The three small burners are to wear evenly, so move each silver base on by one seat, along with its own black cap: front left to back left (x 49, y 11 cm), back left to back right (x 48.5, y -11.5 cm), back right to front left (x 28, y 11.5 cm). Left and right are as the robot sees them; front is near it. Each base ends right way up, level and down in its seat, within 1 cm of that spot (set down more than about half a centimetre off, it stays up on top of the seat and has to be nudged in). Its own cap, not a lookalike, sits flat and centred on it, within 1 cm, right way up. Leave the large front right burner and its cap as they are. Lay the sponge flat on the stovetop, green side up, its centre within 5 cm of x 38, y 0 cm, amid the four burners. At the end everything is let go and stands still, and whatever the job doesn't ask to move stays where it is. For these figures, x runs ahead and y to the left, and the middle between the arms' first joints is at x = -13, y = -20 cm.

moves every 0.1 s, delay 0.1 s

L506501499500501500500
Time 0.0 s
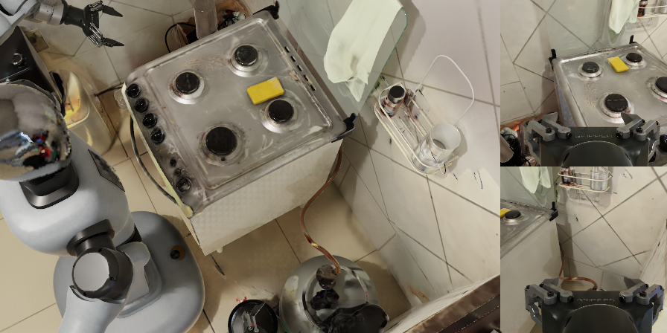C569 R521824285549559564580499440103e397787218 L411823485580559509512499401102e290789413

L512502498500503499500
L528505494500506498500e503484524
L539507493500508497500e507480535
L548512489499511497500
L554512490499512496500
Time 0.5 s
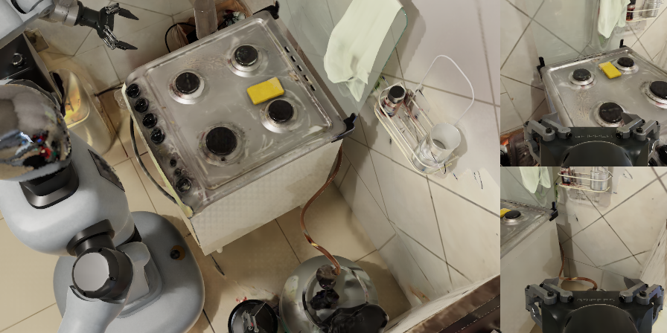C569 R521824285549559564580499440102e397787218 L424825482583556501502499400102e293785424

L557512490500512496500
L557512490500512496500e532489555
L556513489499508500500e536485553
L554517489499504504500
L554517486500500507500
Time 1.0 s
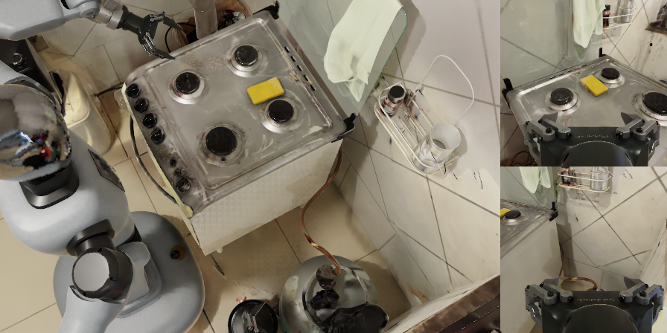C569 R521824285549559564580499440102e397787218 L451830477584552485484498401102e306782449

L554518486500496510500
L554517481499492514500
L553519479499489517500
L552519477500486520500
L550521479500484522500
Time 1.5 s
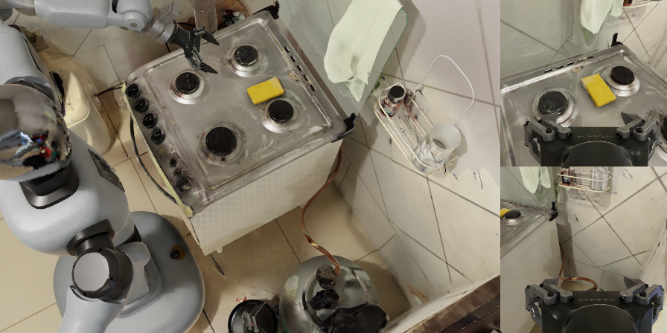C569 R521824285549559564580499440102e397787218 L480840470573568493497493400102e334771473

L550520481501484522500
L550520486501483522500
L543516491501485518500
L538512496502488514500e581471477
L525508501501491509500e554475479
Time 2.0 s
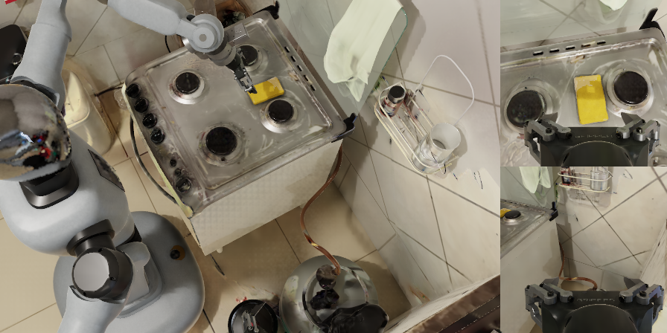C569 R521824285549559564580499440102e397787218 L505851458539592509530496405102e391755479

L517502505502494505500
L507501508501496502500
L503501502
hold
hold
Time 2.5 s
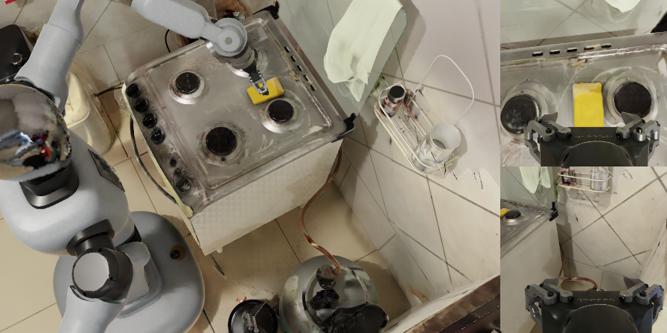C569 R521824285549559564580499440102e397787218 L511852459532594512537500407102e405749474

hold
L502506502500500500494
L505511503500499500494
L509519504500499500488
L512524505500499500488
L510525506500499500488e518503492
L509522505500499500488e517500491
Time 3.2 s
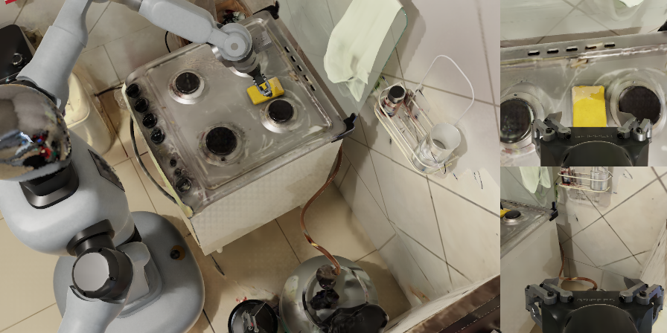C569 R521824285549559564580499440102e397787218 L514859460532594512538499407090e409752473

L507515505501500500488
L506513504501500500489
L504509502500500500493
L503506501
L502502501500500500488e505495496
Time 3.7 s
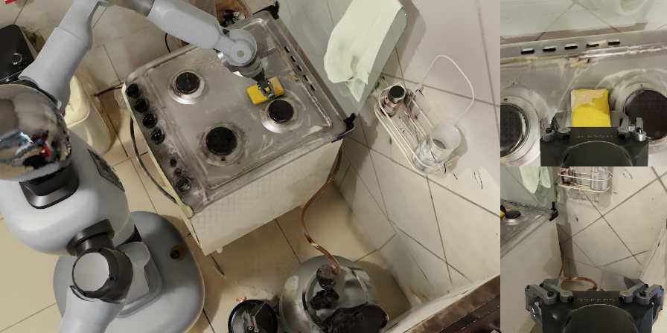C569 R521824285549559564580499440102e397787218 L517868461532594513538499408072e414754470

L501501499500500500494e505494496
L502498500501500500488
L501499500500500500488
L501499500500500500488
L501499501500500500488
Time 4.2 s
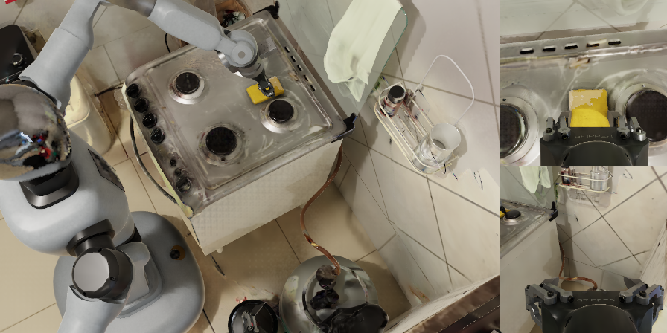C569 R521824285549559564580499440102e397787218 L517869462532594513538500408056e415752469

L500499500500500500488
L500499500500500500488
L500500500500500500494
L500500500500500500494
L500500499500500500494
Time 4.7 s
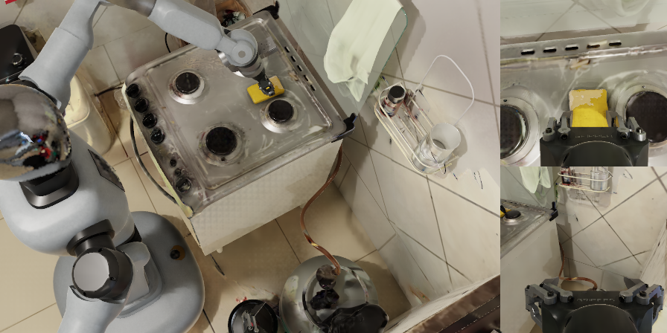C569 R521824285549559564580499440102e397786218 L517868462532594513539500408053e415752469

L500500499500500500504
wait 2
R498500506501500501487 L500497500
R496500512503500503487 L500494500
R491499529506499506490e507484495 L500485500
R488499542508498508500e511479493 L499478499
R482502553509497511500 L496470497494499495500
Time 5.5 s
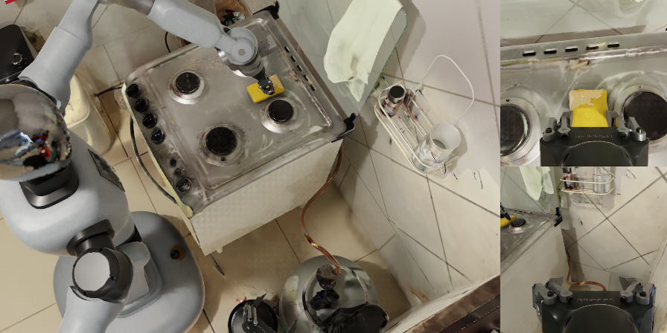C569 R519823292546558568579508440090e399784217 L517865462531594513539500408053e413751470

R480502559511497512500 L491468495490499491500
R480499563512497512500e525490492 L486474495487498489500e453493518
R480499563512497512500e530483490 L486478488484498487500e451499517
R477503561510496513500 L482483491483497487500
R477502562511497513500 L481484492483497487500
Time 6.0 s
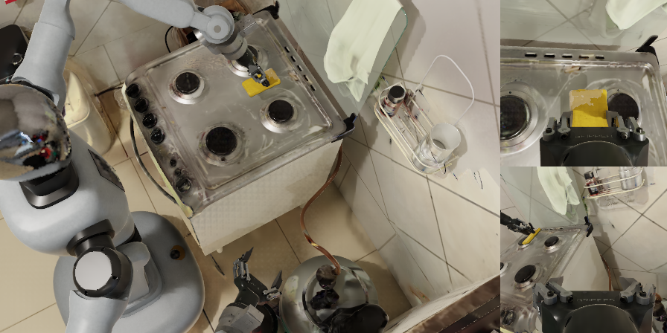C569 R511822319533551579577534446090e409780213 L514851459546589497539477411053e396747476

R478499562512497512500e545488494 L483483490483498487500
R478499563512496512500e552484496 L484481489483498486500
R477503561511496513500 L484483491483497486500
R477502561511497513500 L482485490483497487500
R477501561511497513500 L482484491483498487500
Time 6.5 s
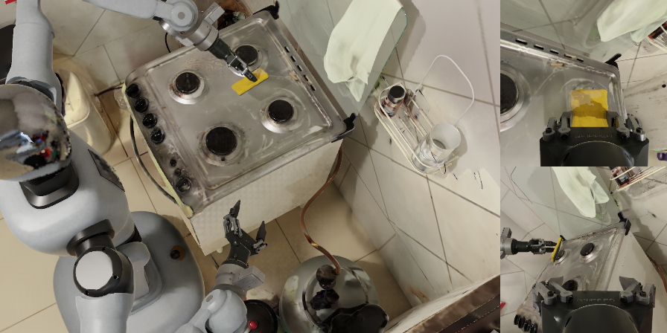C569 R501821352519538591566564460090e436775213 L505841454569567474532439427053e367758481

R476500561511496513500 L483483491483498486500
R477501561511496513500 L483484493484497487500
R478503560511497513500 L482485492484497487500
R477505559511497513500 L482484492483497487500
R477505559511496512500 L482486493483497488500
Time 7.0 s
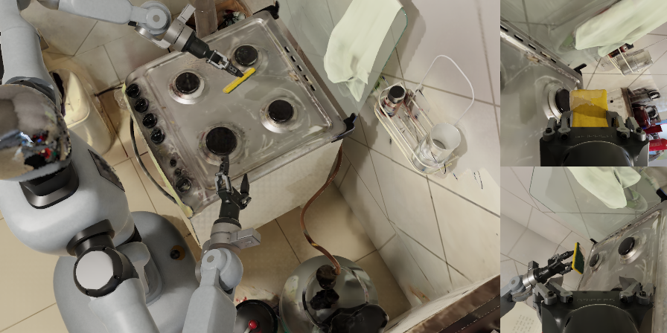C569 R491819383509520598549584479090e475771227 L497831450584537461515414450053e349766479

R478504560511496512500 L483485494483497487500
R479503560511497513500e562510578 L482485494483497487500
R479502559511497512500e550514579 L482487494484497488500
R479505557510497511500 L483486493484497488500
R484503549509498510500 L485488494486498490500
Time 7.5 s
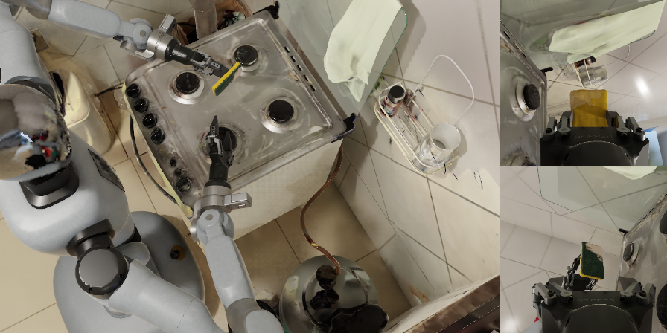C569 R480819413503500600529596499090e505775262 L488821446592503460493403479053e343770477

R487502541507498508500e514522550 L487492495489499492500
R493501527505499505500e509510536 L493494497493499494500
R495501517503500502500 L495499498496499497500
R499503507 L498500500
R499501503
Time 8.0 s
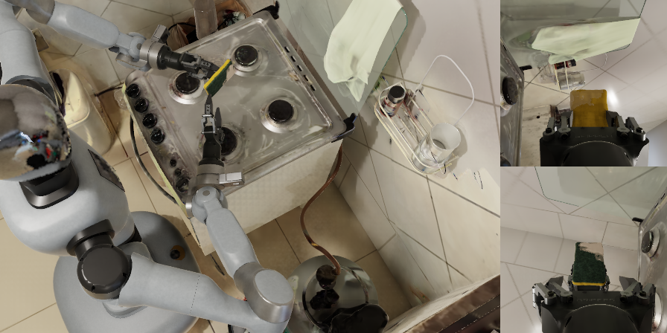C569 R475819428501491600519598509090e511784282 L484817444592486463482402492053e344770477

hold
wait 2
R501499505
R500499510
R500498518
R500498523
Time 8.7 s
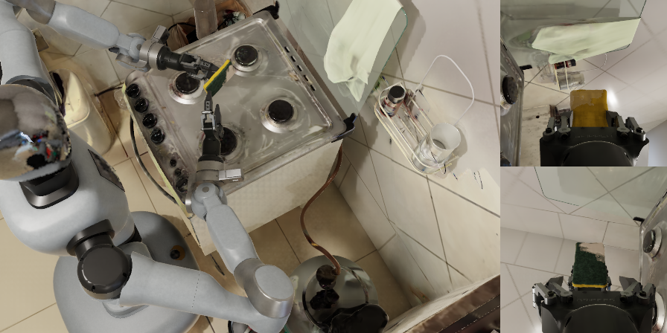C569 R475819431501490600519598509090e511785285 L484817444592486463482402493053e345770477

R501497522
R501498519
R501499514500500500494
R500499509500500500494
R500500504500500500488
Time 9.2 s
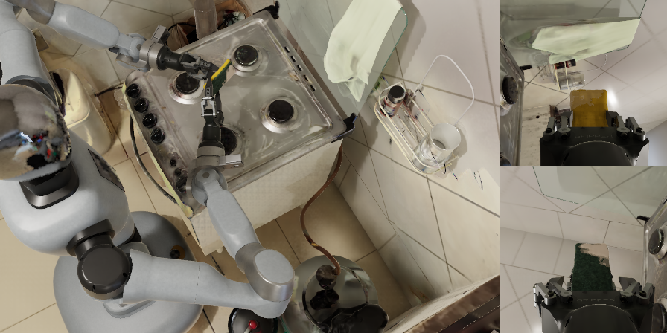C569 R475817440501490599519598509088e512786293 L484817444592486463482402493053e345770477

R500500501500500500488
R500501500500500500488
R500500500500500500488
R500500500500500500488
R500500500500500500488
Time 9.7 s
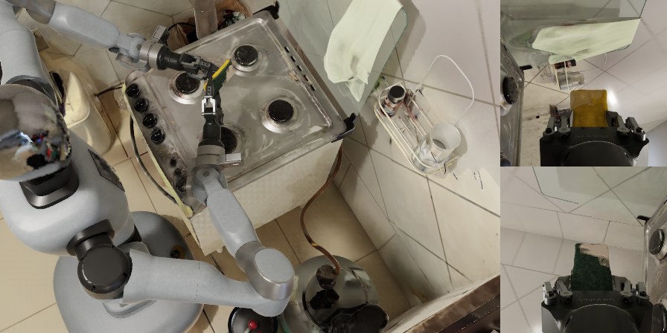C569 R475818441501490599519598509070e512787293 L484817444592486463482402493053e345770477

R500500500500500500488
R500500500500500500488
R500500500500500500488
R500500500500500500488
R500500500500500500488
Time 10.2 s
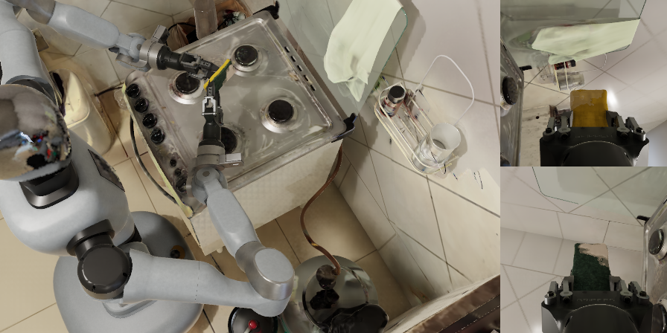C569 R475818441501490600519598509054e512787293 L484817445592486463482402493053e345770477

R500500500500500500494
R500500500500500500494 L500500499500500500527
R500500500500500500494 L500500499500500500527
R500500500500500500504 L500500499500500500521
L500500499500500500506
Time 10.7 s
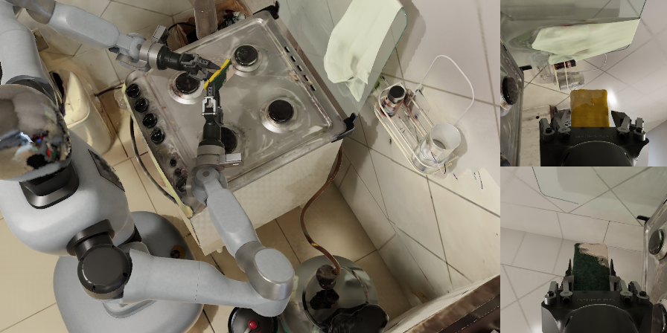C569 R475818441501490600519598509053e512787293 L484817444592486463482402493076e344770477

hold
hold
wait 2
R500502493499499498500 L489502505500500500523
R500504485498498497500 L478503510500500500523
R504513490493495487500 L471506520507504501516
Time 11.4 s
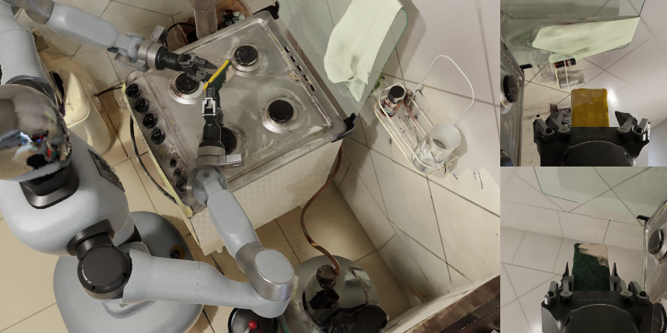C569 R475818439500491600520598509053e512784293 L481818445591486462482402493091e343770477

R506520499489492477500 L471507525514508501505
R512522506488491472500 L485504531520509500500
R512524508487490472500 L497504527524511501500
R513524509486490471500 L506501524525512501500
R514523509487490471500 L508500523525512501500
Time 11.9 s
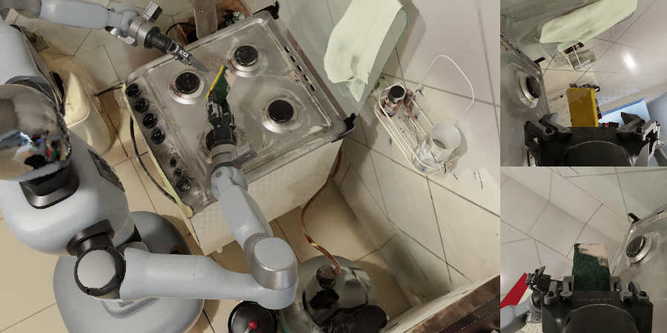C569 R477830439485513598558582498053e513767297 L471823453583505444482408466101e336771474

R513523509487490471500 L508501521525513501500
R513524509487490471500 L508500521524513501500
R512522510487489471500 L509501521524513501500
R513523509487490471500 L509501521524513501500
R513524509487491472500e489481530 L509501520524513502500
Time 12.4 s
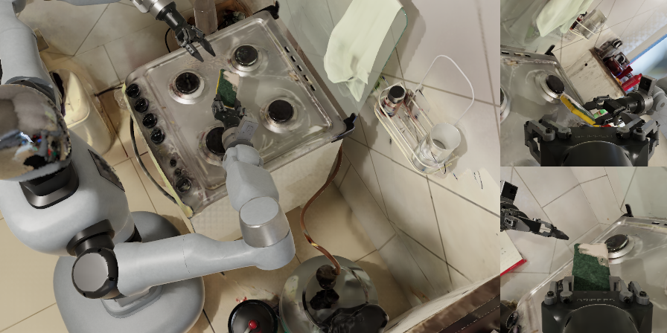C569 R482843444482544588591541498053e509749313 L474826461565537434472431434101e348766478

R511527508487490473500e491491527 L509501520524513502500
R509531509491492478500 L509502519523514501500e531475503
R508537508492494482500 L509503519523514501500e532472501
R505538502495497490500e504527511 L508507520524514502500
R502532500498499497500e512538495 L509507519523515502500
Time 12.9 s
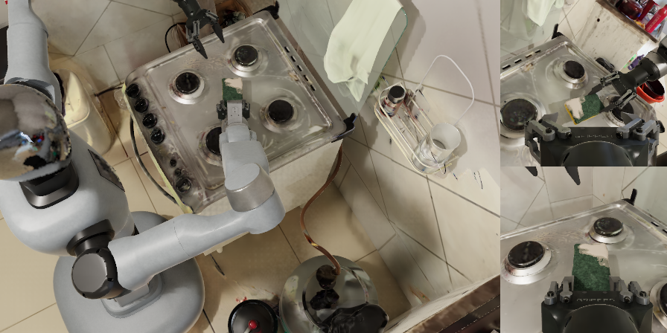C569 R486859447492564576600502508053e505745328 L478830470546567442454462420101e363756480

R502520499 L510508518522516502500
R502509501 L511509519522516502500
R503502501500500499532e506516489 L511512519522517502500
R502501501500500499532e507518486 L512513518521518502500
R502500501501501501524 L513517519520519503500e539483490
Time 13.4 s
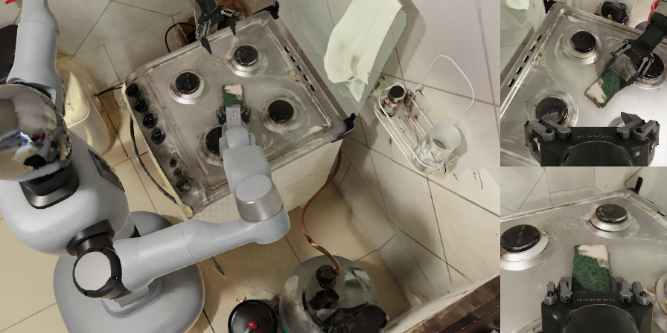C569 R487867447493565575600500509069e508756325 L482837479527589464431492428101e380747478

R501500500501500501507 L514521520519519504500e541487488
R502490495 L516527521517521505500
R502480492e505497478 L518531521515522505500
R502464483e506489464 L517532521513520506500
R501455475 L517530521512518506500
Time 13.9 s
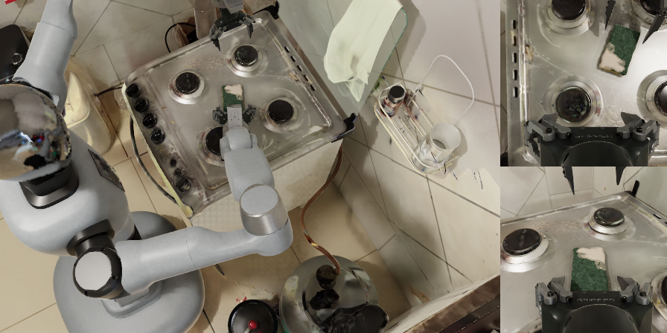C569 R487862445493565576600501509084e510756318 L490850488509599486408503461101e402744473

R504459459 L515524518510515505500
R504468447 L512519514508512504500
R506477437 L508512512506507502500
R505478437e489488428 L505507508503504501500
R506479437e483494425 L502502505
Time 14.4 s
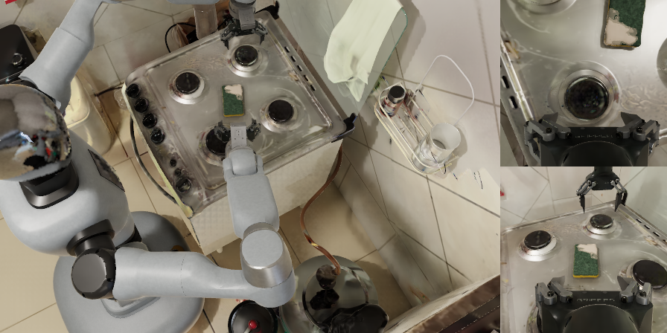C569 R491845421492564576600501509084e509746290 L496861494500600499401500484101e418749467

R505478437 L501500503
R505480444 L500499502
R505482451 L500499502
R504488466 Le503496497
R503492479 Le503495497
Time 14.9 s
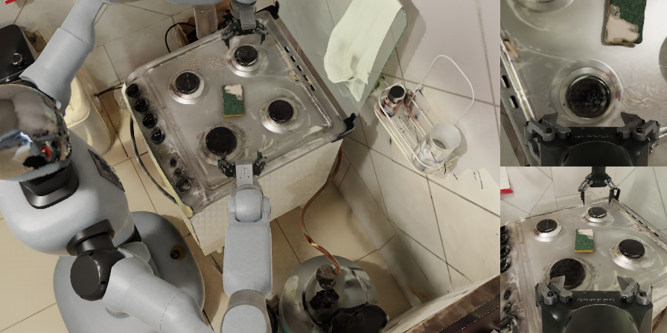C569 R494836394492565576600501509084e499744258 L496862495500600499401500484101e419750467

R500496490 L501498502
R500498497 L501498501
hold
hold
hold
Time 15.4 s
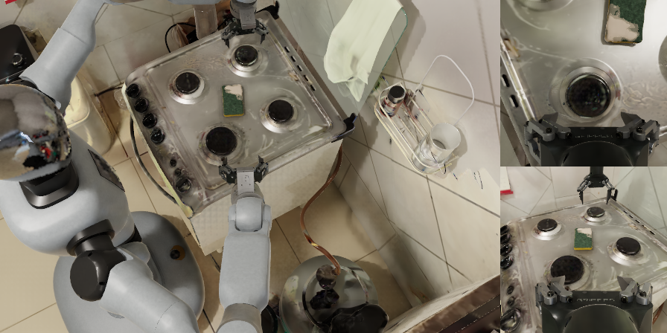C569 R495834390492564576600501509084e496744253 L496861495500600500401500484101e419749466

hold
hold
hold
L502508498
L503515497
L501519497
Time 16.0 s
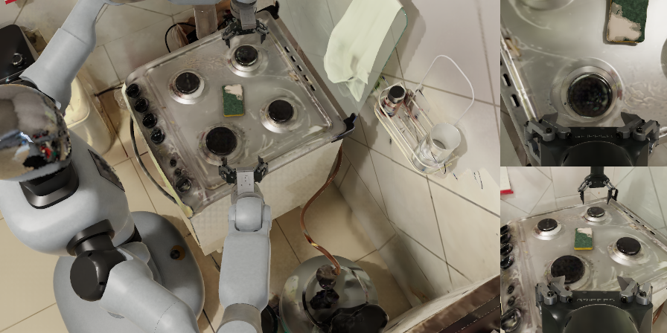C569 R494834390492564576600501509084e496744252 L497863495500600500401500484101e420749466

L500517499
L499513500
L499510499
L499507500
L499506500
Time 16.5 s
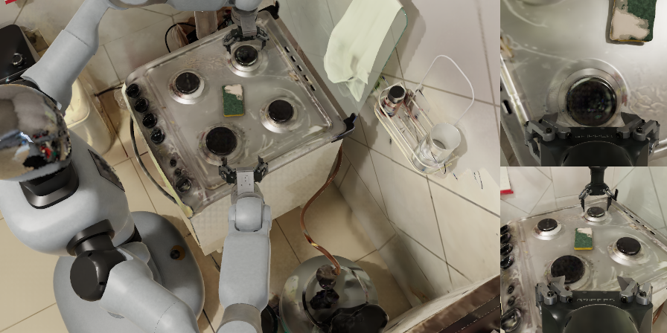C569 R494834390492564576600501509084e496744252 L497869495500600500401500484101e422753465

L499504500501500500491
L499502500500500500491
L498501499500500501479
L498502499500500501483
L498503499500500501485
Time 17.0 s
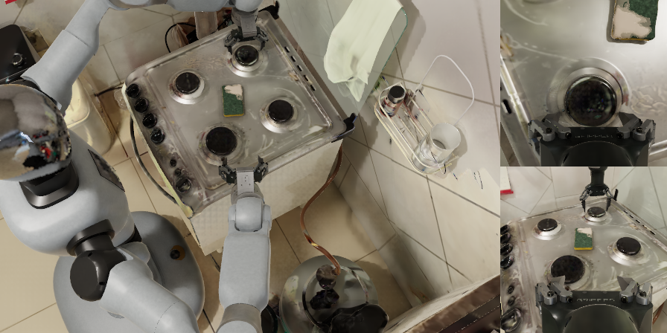C569 R494834390492564576600501509084e496744252 L497870495500600500401500484095e422753465

L498503499500500501485
L498503499500500501485
L498497499
L498491499
L499492499
L501494500
L500497501
L500497501
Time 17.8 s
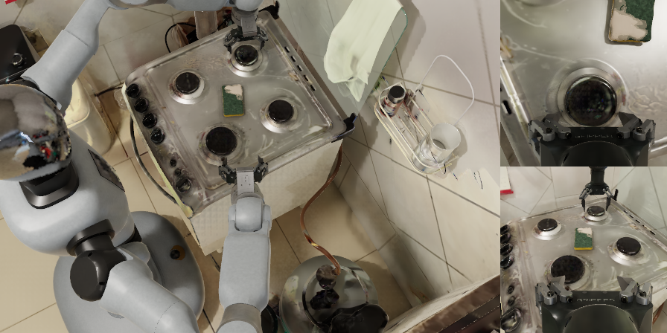C569 R494834390492564576600501509084e496744252 L497868495499600500401499485095e422752465

L501497501
L501497501
L501498501
L501498501
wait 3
L500492500
L500485500
L497476490
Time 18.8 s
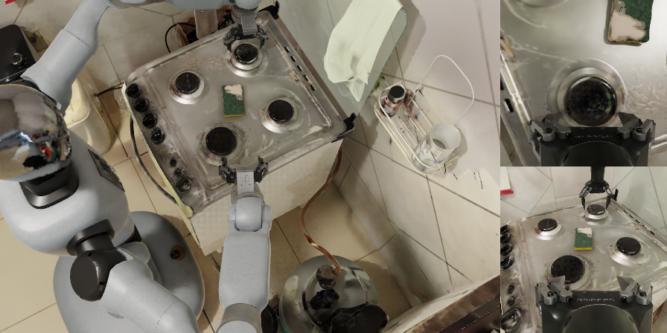C569 R494834390492564576600501509084e496744252 L497865495499600500401499484095e421750465

L493473478
L488483461
L484497450
L480505443
L481504443
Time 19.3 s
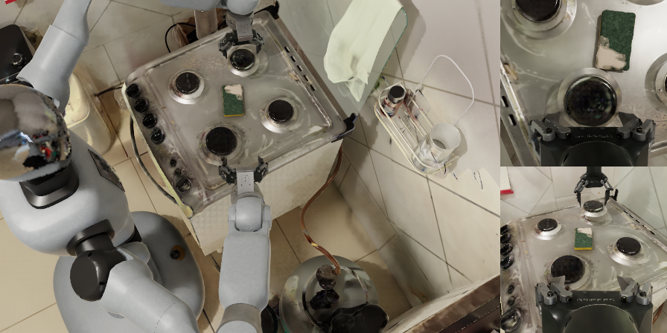C569 R494834390492564576600501509084e496744252 L493857480500600501402500483095e414740466

L481505445
L482507446
L486519462
L492529476e504514504
L494525490e504515504
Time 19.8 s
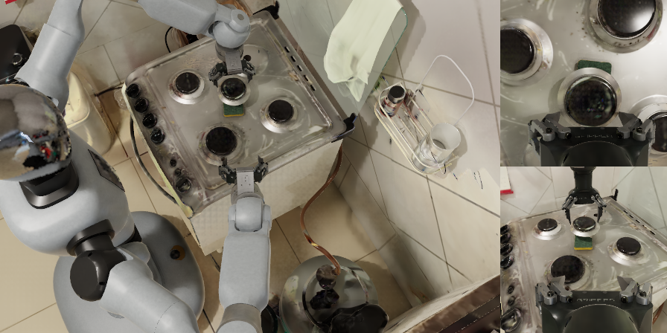C569 R494834390492564576600501509084e496744252 L487861458500600501401500484095e411736466

L497515494
L501507499
L500506499
L501504500
L501502500
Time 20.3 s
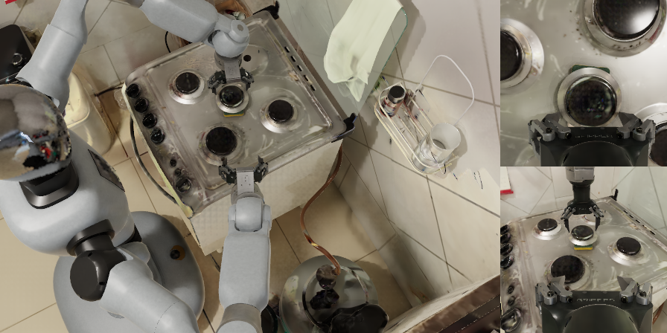C569 R494834390492564576600501509084e496744252 L485867456499600500401499484095e413740467

hold
hold
L500501500500501499514
L500501500500500499508
L498501499500500500507
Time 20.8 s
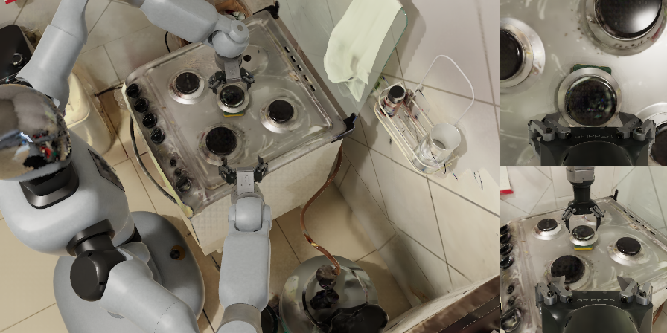C569 R494834390492564576600501509084e496744252 L486867457500600500401500484095e413740467

hold
hold
hold
hold
L500493501
L500487502
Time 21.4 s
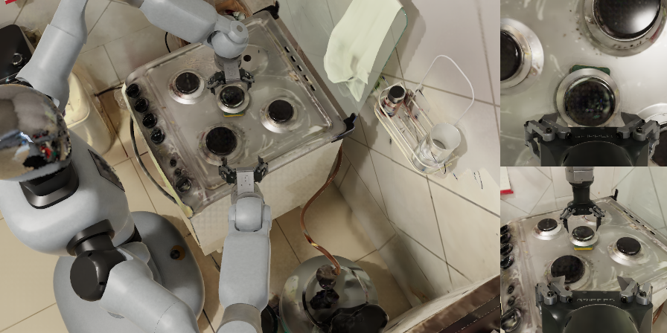C569 R494834390492564576600501509084e496744252 L486867456500600500401500484101e412739467

L492474504
L483466506
L465477514
L449494519
L439503520
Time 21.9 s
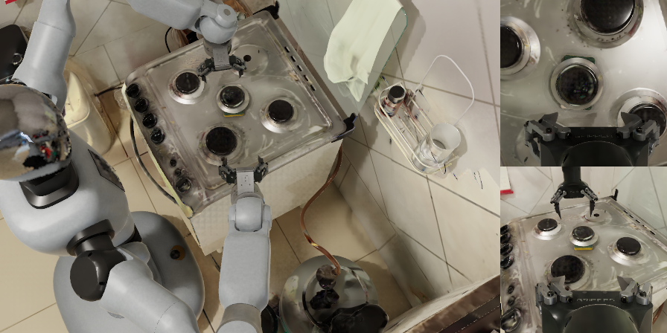C569 R494834390492564576600501509084e496744252 L476856462501600501401501484101e399733469

L442501518
L451506514e449512514
L459513510e460516511
L477514503
L491512500
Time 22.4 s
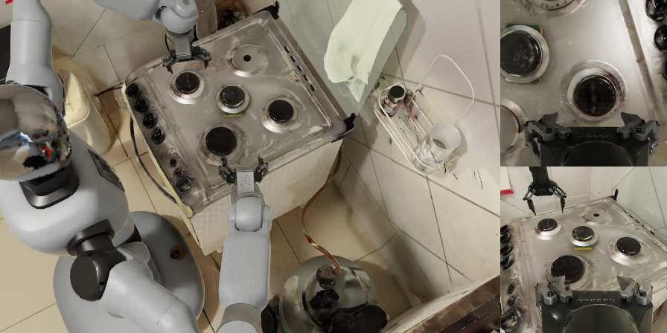C569 R494834390492564576600501509084e496744252 L453859470500600501401500484101e376736476

L499506500
L498503500
hold
hold
L498508499
L497516497
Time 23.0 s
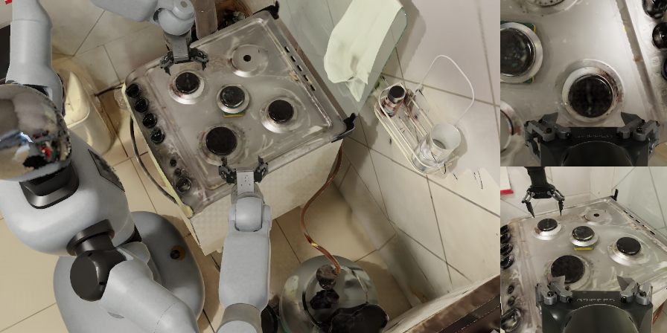C569 R494834390492564576600501509084e496744252 L451862470500600501401500484101e375738476

L497518498
L498516499
L500512500
L501509501
L501505501
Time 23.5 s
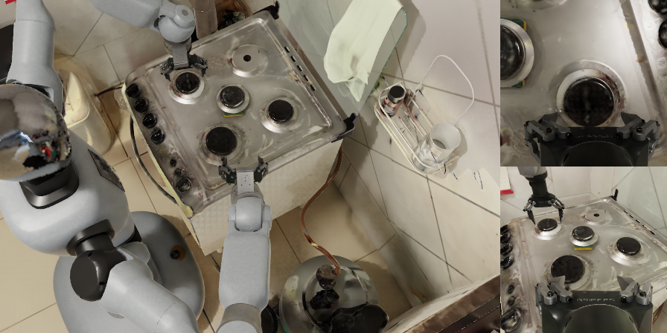C569 R494834390492564576600501509084e496744252 L450869469500600500401500484101e377740477

L501504501
L501502501500500500491
L500501501500500500490
L499500500500500501479
L499500500500500501482
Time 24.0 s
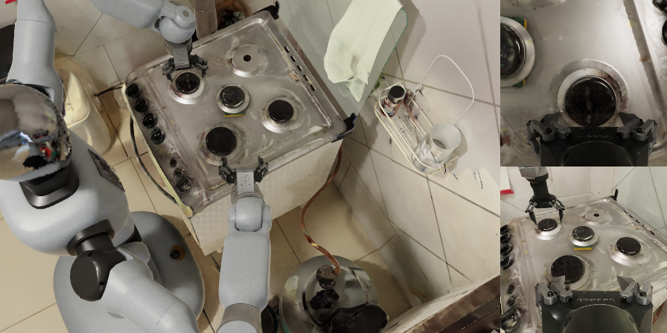C569 R494834390492564576600501509084e496744252 L450870470500600500401500484097e378741477

L499501500500500500483
L499501500500500500483
L499501500500500500484
L499495500
L499489500
L500491499
L500497499
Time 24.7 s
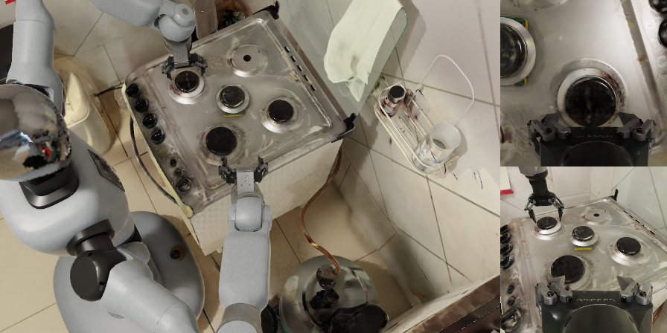C569 R494834390492564576600501509084e496744252 L450868470500600501401500484096e377740477

hold
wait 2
L500491499
L500483500
L513476506
L524474511
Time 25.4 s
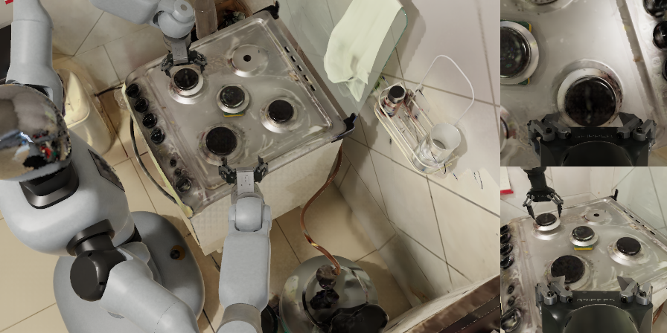C569 R494834390492564576600501509084e496744252 L450863470499600500401499484096e377738476

L542482522
L550493528
L551500531
L552499531
L553499531
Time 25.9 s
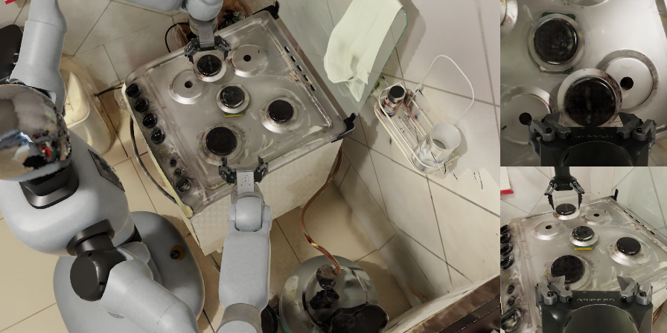C569 R494834390492564576600501509084e496744252 L471858480499600500401499485096e393738473

L554498531e547521490
L552502530e546526488
L550505529
L533518521
L518528515
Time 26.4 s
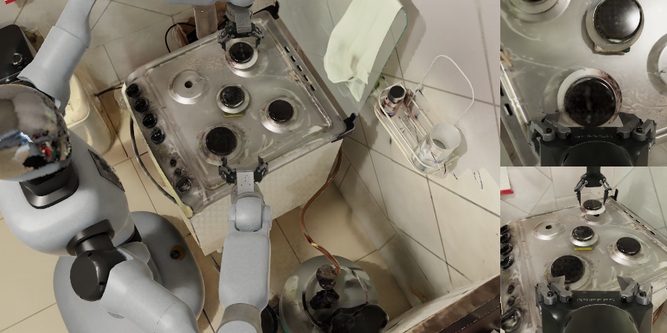C569 R494834390492564576600501509084e496744252 L494860492499600500401499485096e415747468

L505525507
L504514502
L504506501
L502505500
L502503499
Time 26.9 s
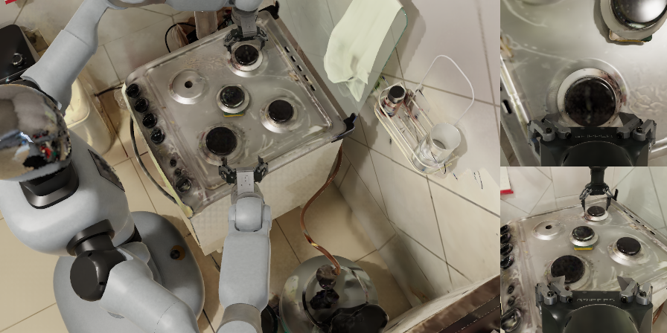C569 R494834390492564576600501509084e496744252 L497869495500600500401500484096e420754467

L502501500
L502500500
L502500500
L502500500
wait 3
L501500500500500500514
L501500500500500500507
L500500500499500500506
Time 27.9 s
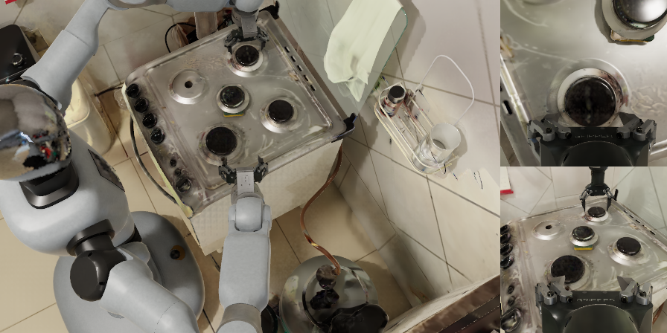C569 R494834390492564576600501509084e496744252 L497869495500600501401500484098e421755467

hold
hold
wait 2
L499494501
L499487501
L503471498
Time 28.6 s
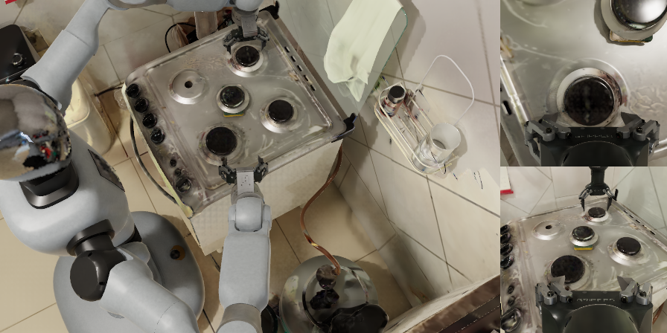C569 R494834390492564576600501509084e496744252 L497868495500600500401500484101e421754466

L505461493
L515471474
L523488456
L526499442
L526499445
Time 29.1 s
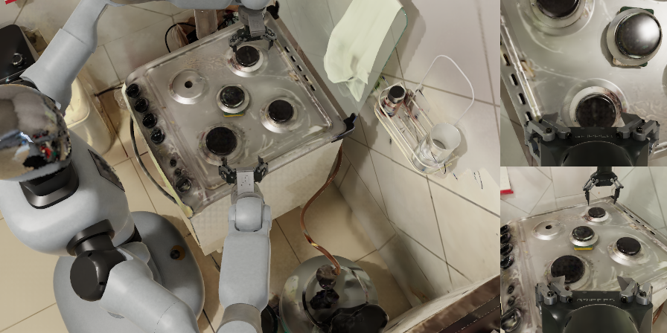C569 R494834390492564576600501509084e496744252 L504857483500600500401500483101e423748463

L527499447
L527500447
L527501446
L526501448
L522506457
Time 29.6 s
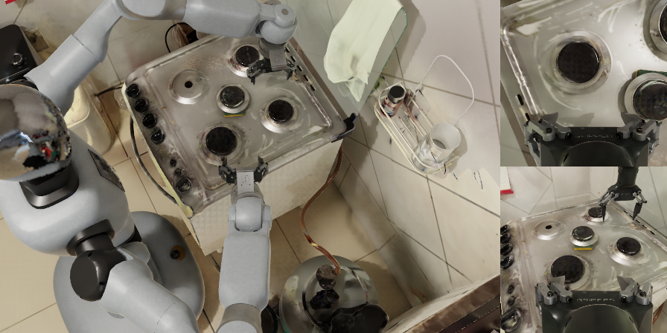C569 R494834390492564576600501509084e496744252 L516856459500600500401500484101e433747454

L517512467
L510513483
L506511493
L503505501
L501502500
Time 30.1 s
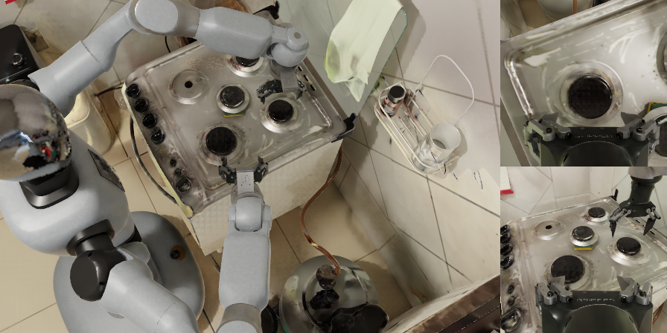C569 R494834390492564576600501509084e496744252 L524861445500600499401500484101e441751447

hold
hold
L501507499
L501514499
L499517499
L500515500
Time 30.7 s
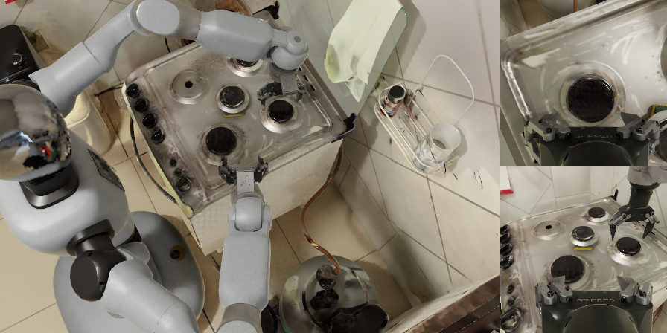C569 R494834390492564576600501509084e496744252 L524865444500600499401500484101e442753447

L501511501
L500509500
L501506501
L501505501e500509503
L501503501501500500491e499508504
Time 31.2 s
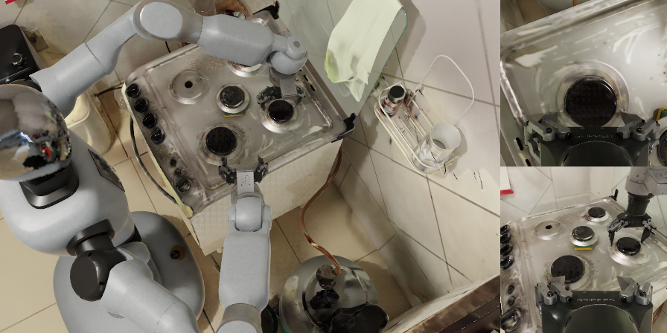C569 R494834390492564576600501509084e496744252 L524870444500600500401500484101e442756447

L500501499500499500491
L500499500500500500479
L502500500500500499483
L502500500500500499484
L502501500500500499484
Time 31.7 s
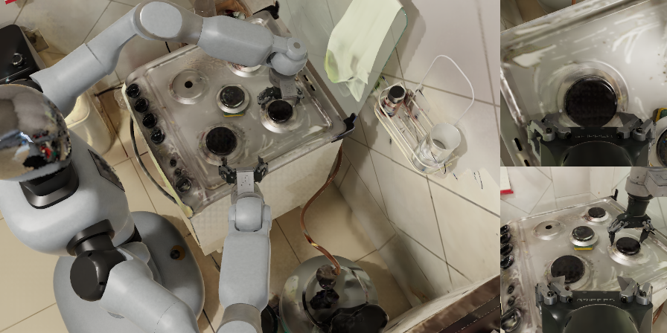C569 R494834390492564576600501509084e496744252 L523870444499600500401499484096e442757447

L502501500500500499484
L502495500
L502489500
L502490500
L500495501
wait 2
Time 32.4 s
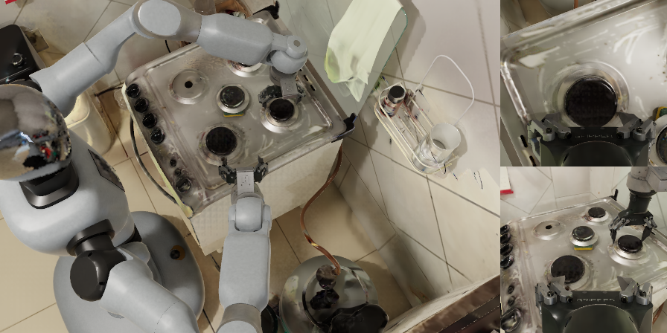C569 R494834390492564576600501509085e496744252 L524868444501600500401501484096e442756448

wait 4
L500491500
L500483500
L489474505
L476472509
L460483514
L450496515
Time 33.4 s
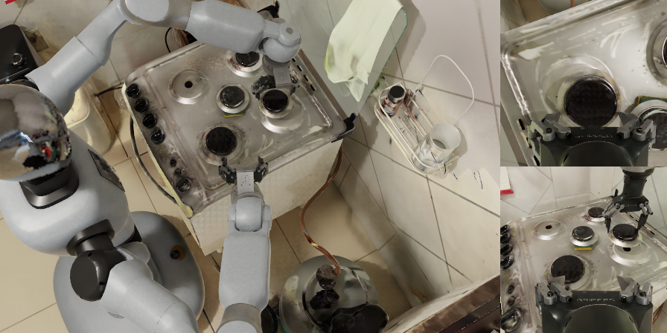C569 R494834390492564576600501509085e496744252 L519858447500600500401500483096e436749452

L443503516
L445502515
L446501515
L445501515
L446501515
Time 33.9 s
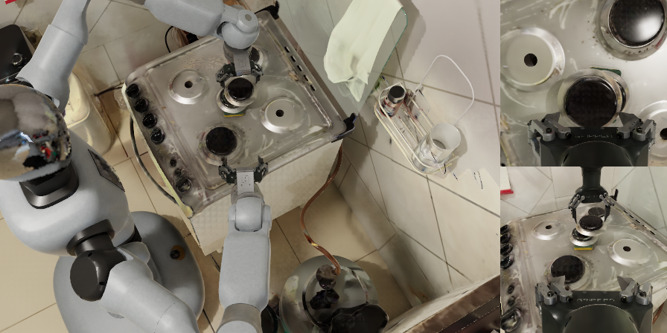C569 R494834390492564576600501509085e496744252 L490857457500600500401500483096e410741468

L446501515
L446500516
L447500516e444507516
L449504514e446512513
L451508513
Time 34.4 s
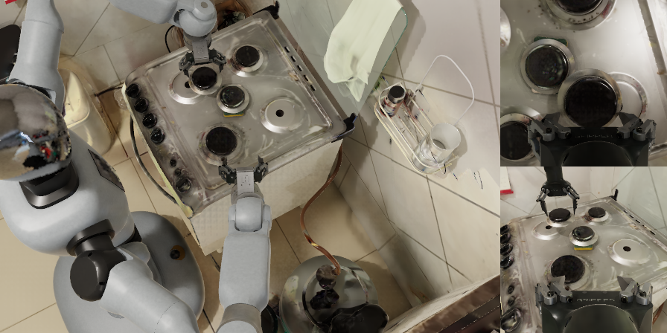C569 R494834390492564576600501509085e496744252 L462858467500600501401500483096e384741476

L468520507
L484531502
L494526499
L497516500
L502508501
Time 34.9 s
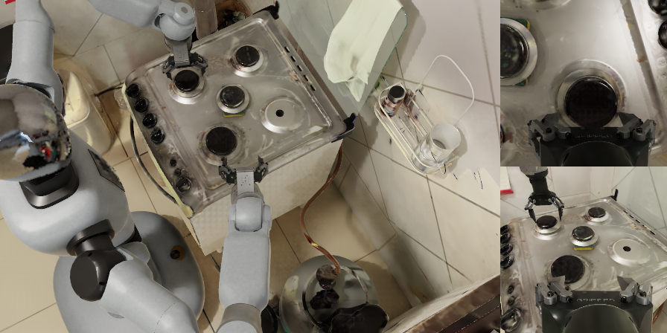C569 R494834390492564576600501509085e496744252 L450868470500600500401500484096e374746479

L502505501
L502502501
L502501501
L502500501
L502500501
L502500501
L502500501
hold
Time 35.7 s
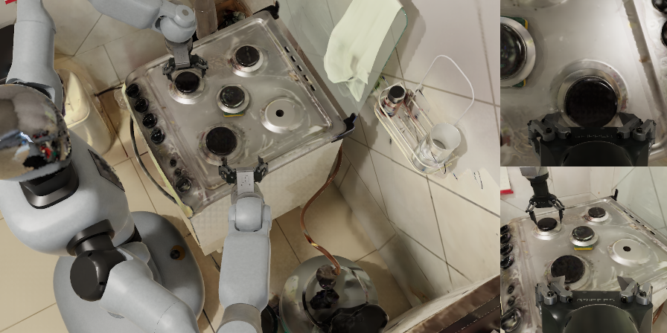C569 R494834390492564576600501509085e496744252 L450870470500600500401500484096e375746479

hold
hold
L501500501500500500514
L501500501500500500507
L500500501500500500506
hold
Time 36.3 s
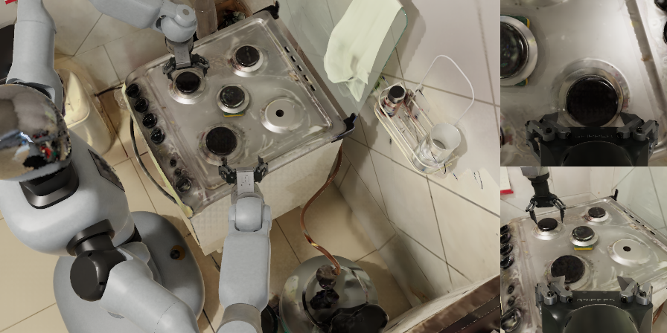C569 R494834390492564576600501509085e496744252 L451870470500600500401500484100e375746479

hold
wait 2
L499494500
L499487501
L505471499
L509460496
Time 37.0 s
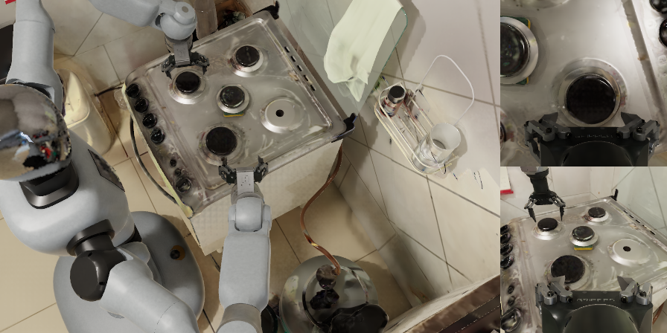C569 R494834390492564576600501509085e496744252 L450866470499600500401499484101e375745478

L533470487
L550488479
L558498478
L559500480
L553503482
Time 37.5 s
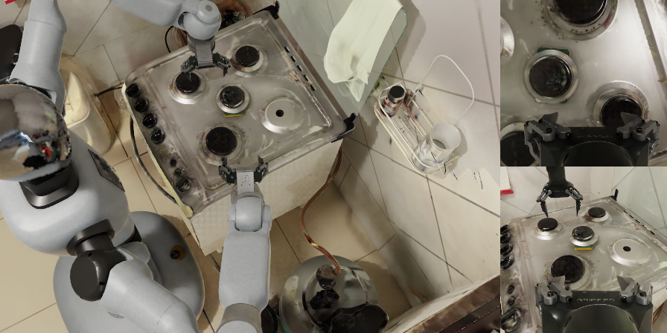C569 R494834390492564576600501509085e496744252 L467857462499600499401499485101e389740475

L545505486
L526508493
L514509498
L504506501
L502502500
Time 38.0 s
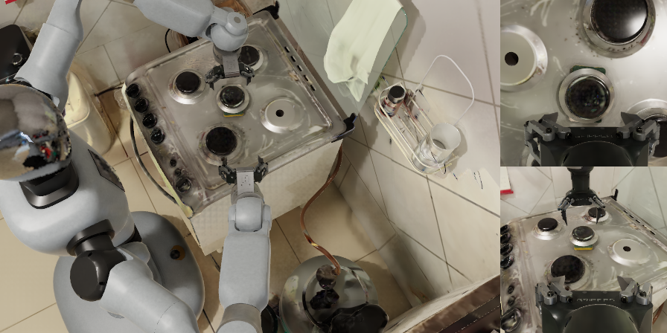C569 R494834390492564576600501509085e496744252 L485860456500600500401500485101e407742470

L502500501
L502499501
hold
hold
hold
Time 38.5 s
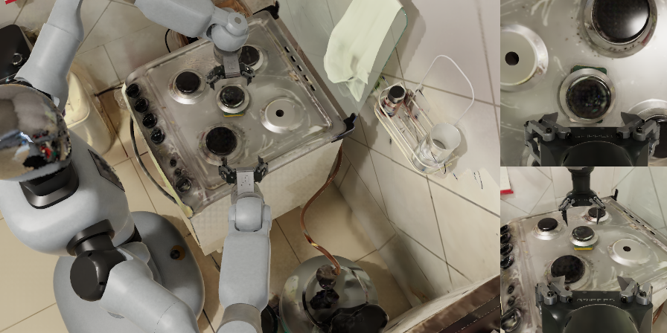C569 R494834390492564576600501509085e496744252 L485860456500600500401500484101e408742470

L502508500
L502517499
L500519499
L499516501
L500512502
L499510501
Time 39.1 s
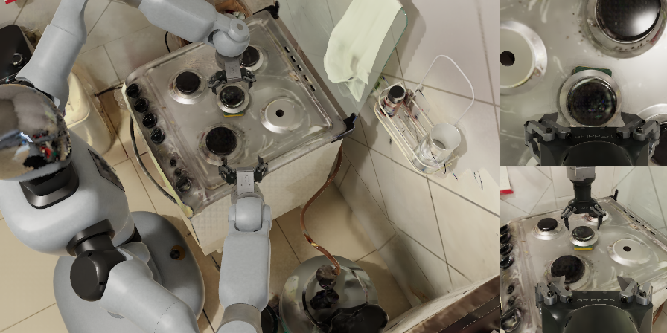C569 R494834390492564576600501509085e496744252 L486867456500600500401500484101e410745470

L499506500
L499505501
L499503501500500500491
L499501501500500500491
L499500500500501500479
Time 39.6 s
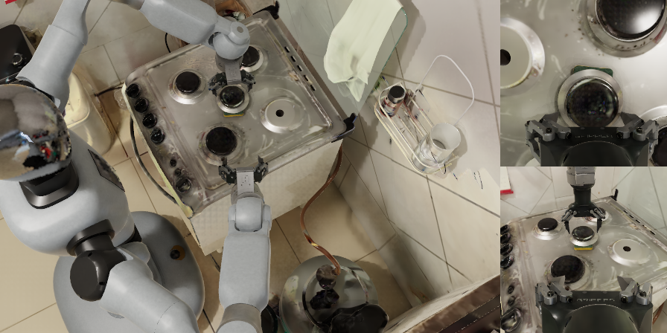C569 R494834390492564576600501509085e496744252 L486869456500600500401500484098e411746470

L499500500500501500482
L499500500500500500483
L499500500500500500483
hold
L500493500
L500487500
L501489500
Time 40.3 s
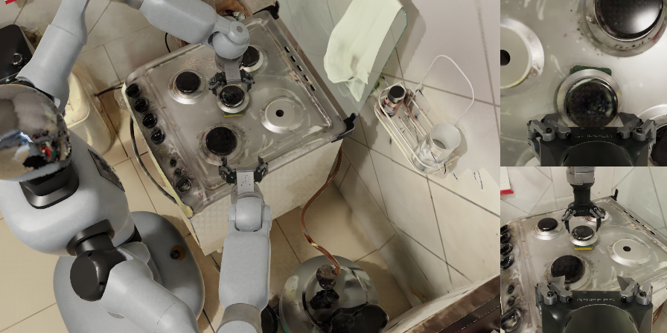C569 R494834390492564576600501509085e496744252 L486868456500600500401500484096e410746470

L500496499
hold
hold
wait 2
L500492500
L501484500
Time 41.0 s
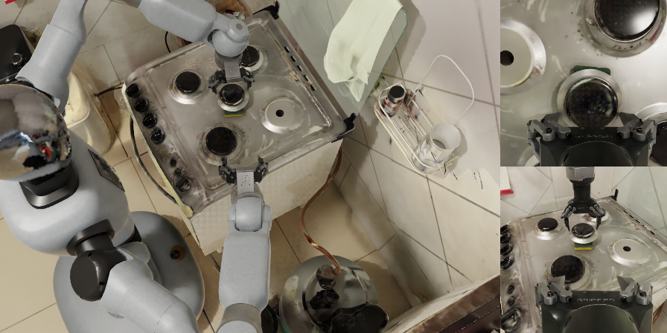C569 R494834390492564576600501509085e496744252 L486866456500600500401500484096e410745470

L517478495
L530477489
L545485486
L551496486
L552501485
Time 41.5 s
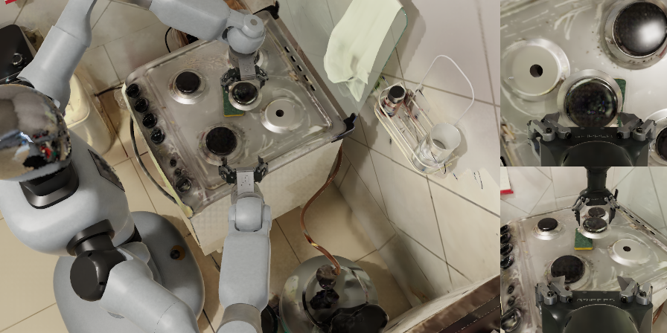C569 R494834390492564576600501509085e496744252 L499857451500600500401500485096e418743464

L554500485
L550505488
L545512489
L527523496
L513529500
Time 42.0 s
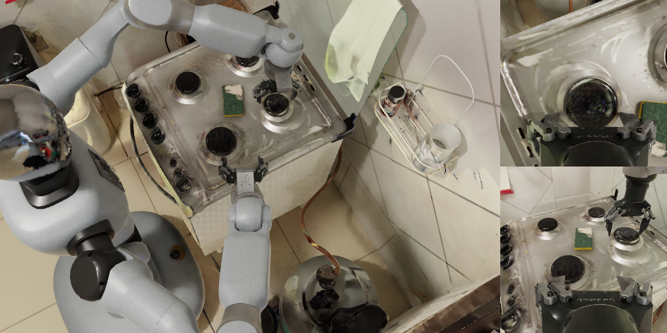C569 R494834390492564576600501509085e496744252 L521861444500600500401500485096e438752451

L503524503
L502514500
L503506500
L502505500
L501503500
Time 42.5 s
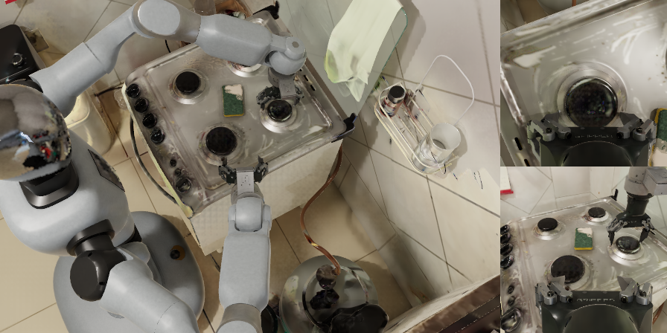C569 R494834390492564576600501509085e496744252 L523870444500600500401500484096e441757449

L502501500
hold
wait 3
L500501500500500500514
L500501500500500500507
L500500500500500500505
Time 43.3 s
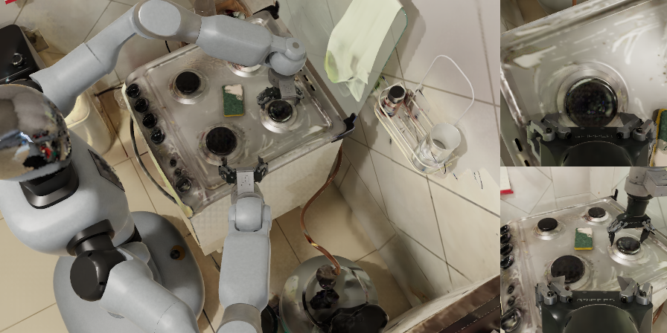C569 R494834390492564576600501509085e496744252 L523870444500600500401500484098e441758448

hold
hold
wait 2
L500494501
L500487502
L498469503
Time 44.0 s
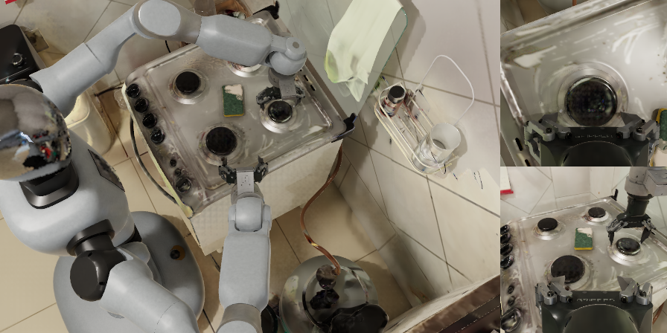C569 R494834390492564576600501509085e496744252 L523869444500600500401500484101e441756449

L495456503
L489448506
L481449507
L479455508
L482460506
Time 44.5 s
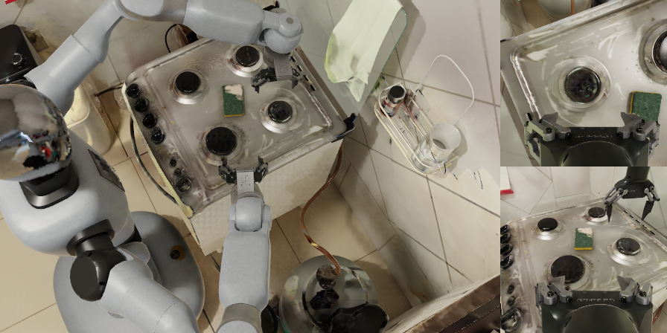C569 R494834390492564576600501509085e496744252 L519849447500600500401500484101e434745452

L487473503
L492483502
L494494500
L497497500e499493497
L498499499e501494496
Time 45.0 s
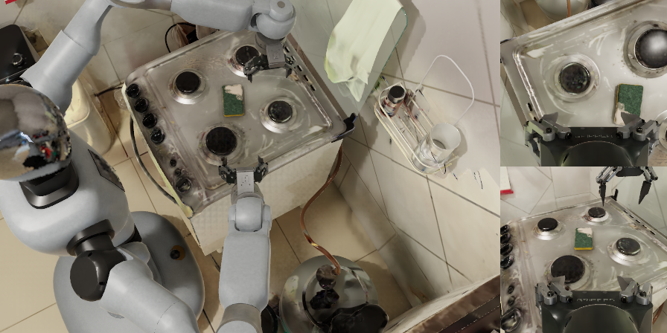C569 R494834390492564576600501509085e496744252 L514837449500600500401500484101e428737455

hold
hold
hold
hold
hold
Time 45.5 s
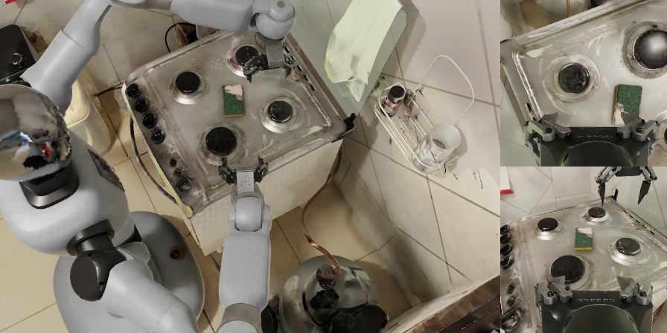C569 R494834390492564576600501509085e496744252 L514836449500600500401500484101e428736454

hold
hold
hold
hold
hold
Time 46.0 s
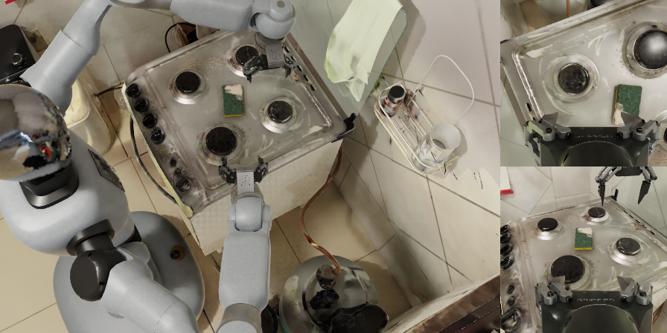C569 R494834390492564576600501509085e496744252 L513836449500600500401500484101e428736454

hold
hold
hold
hold
hold
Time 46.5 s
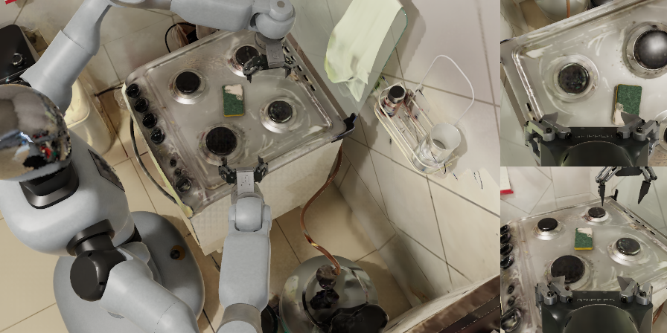C569 R494834390492564576600501509085e496744252 L513836449500600500401500484101e428736454

done
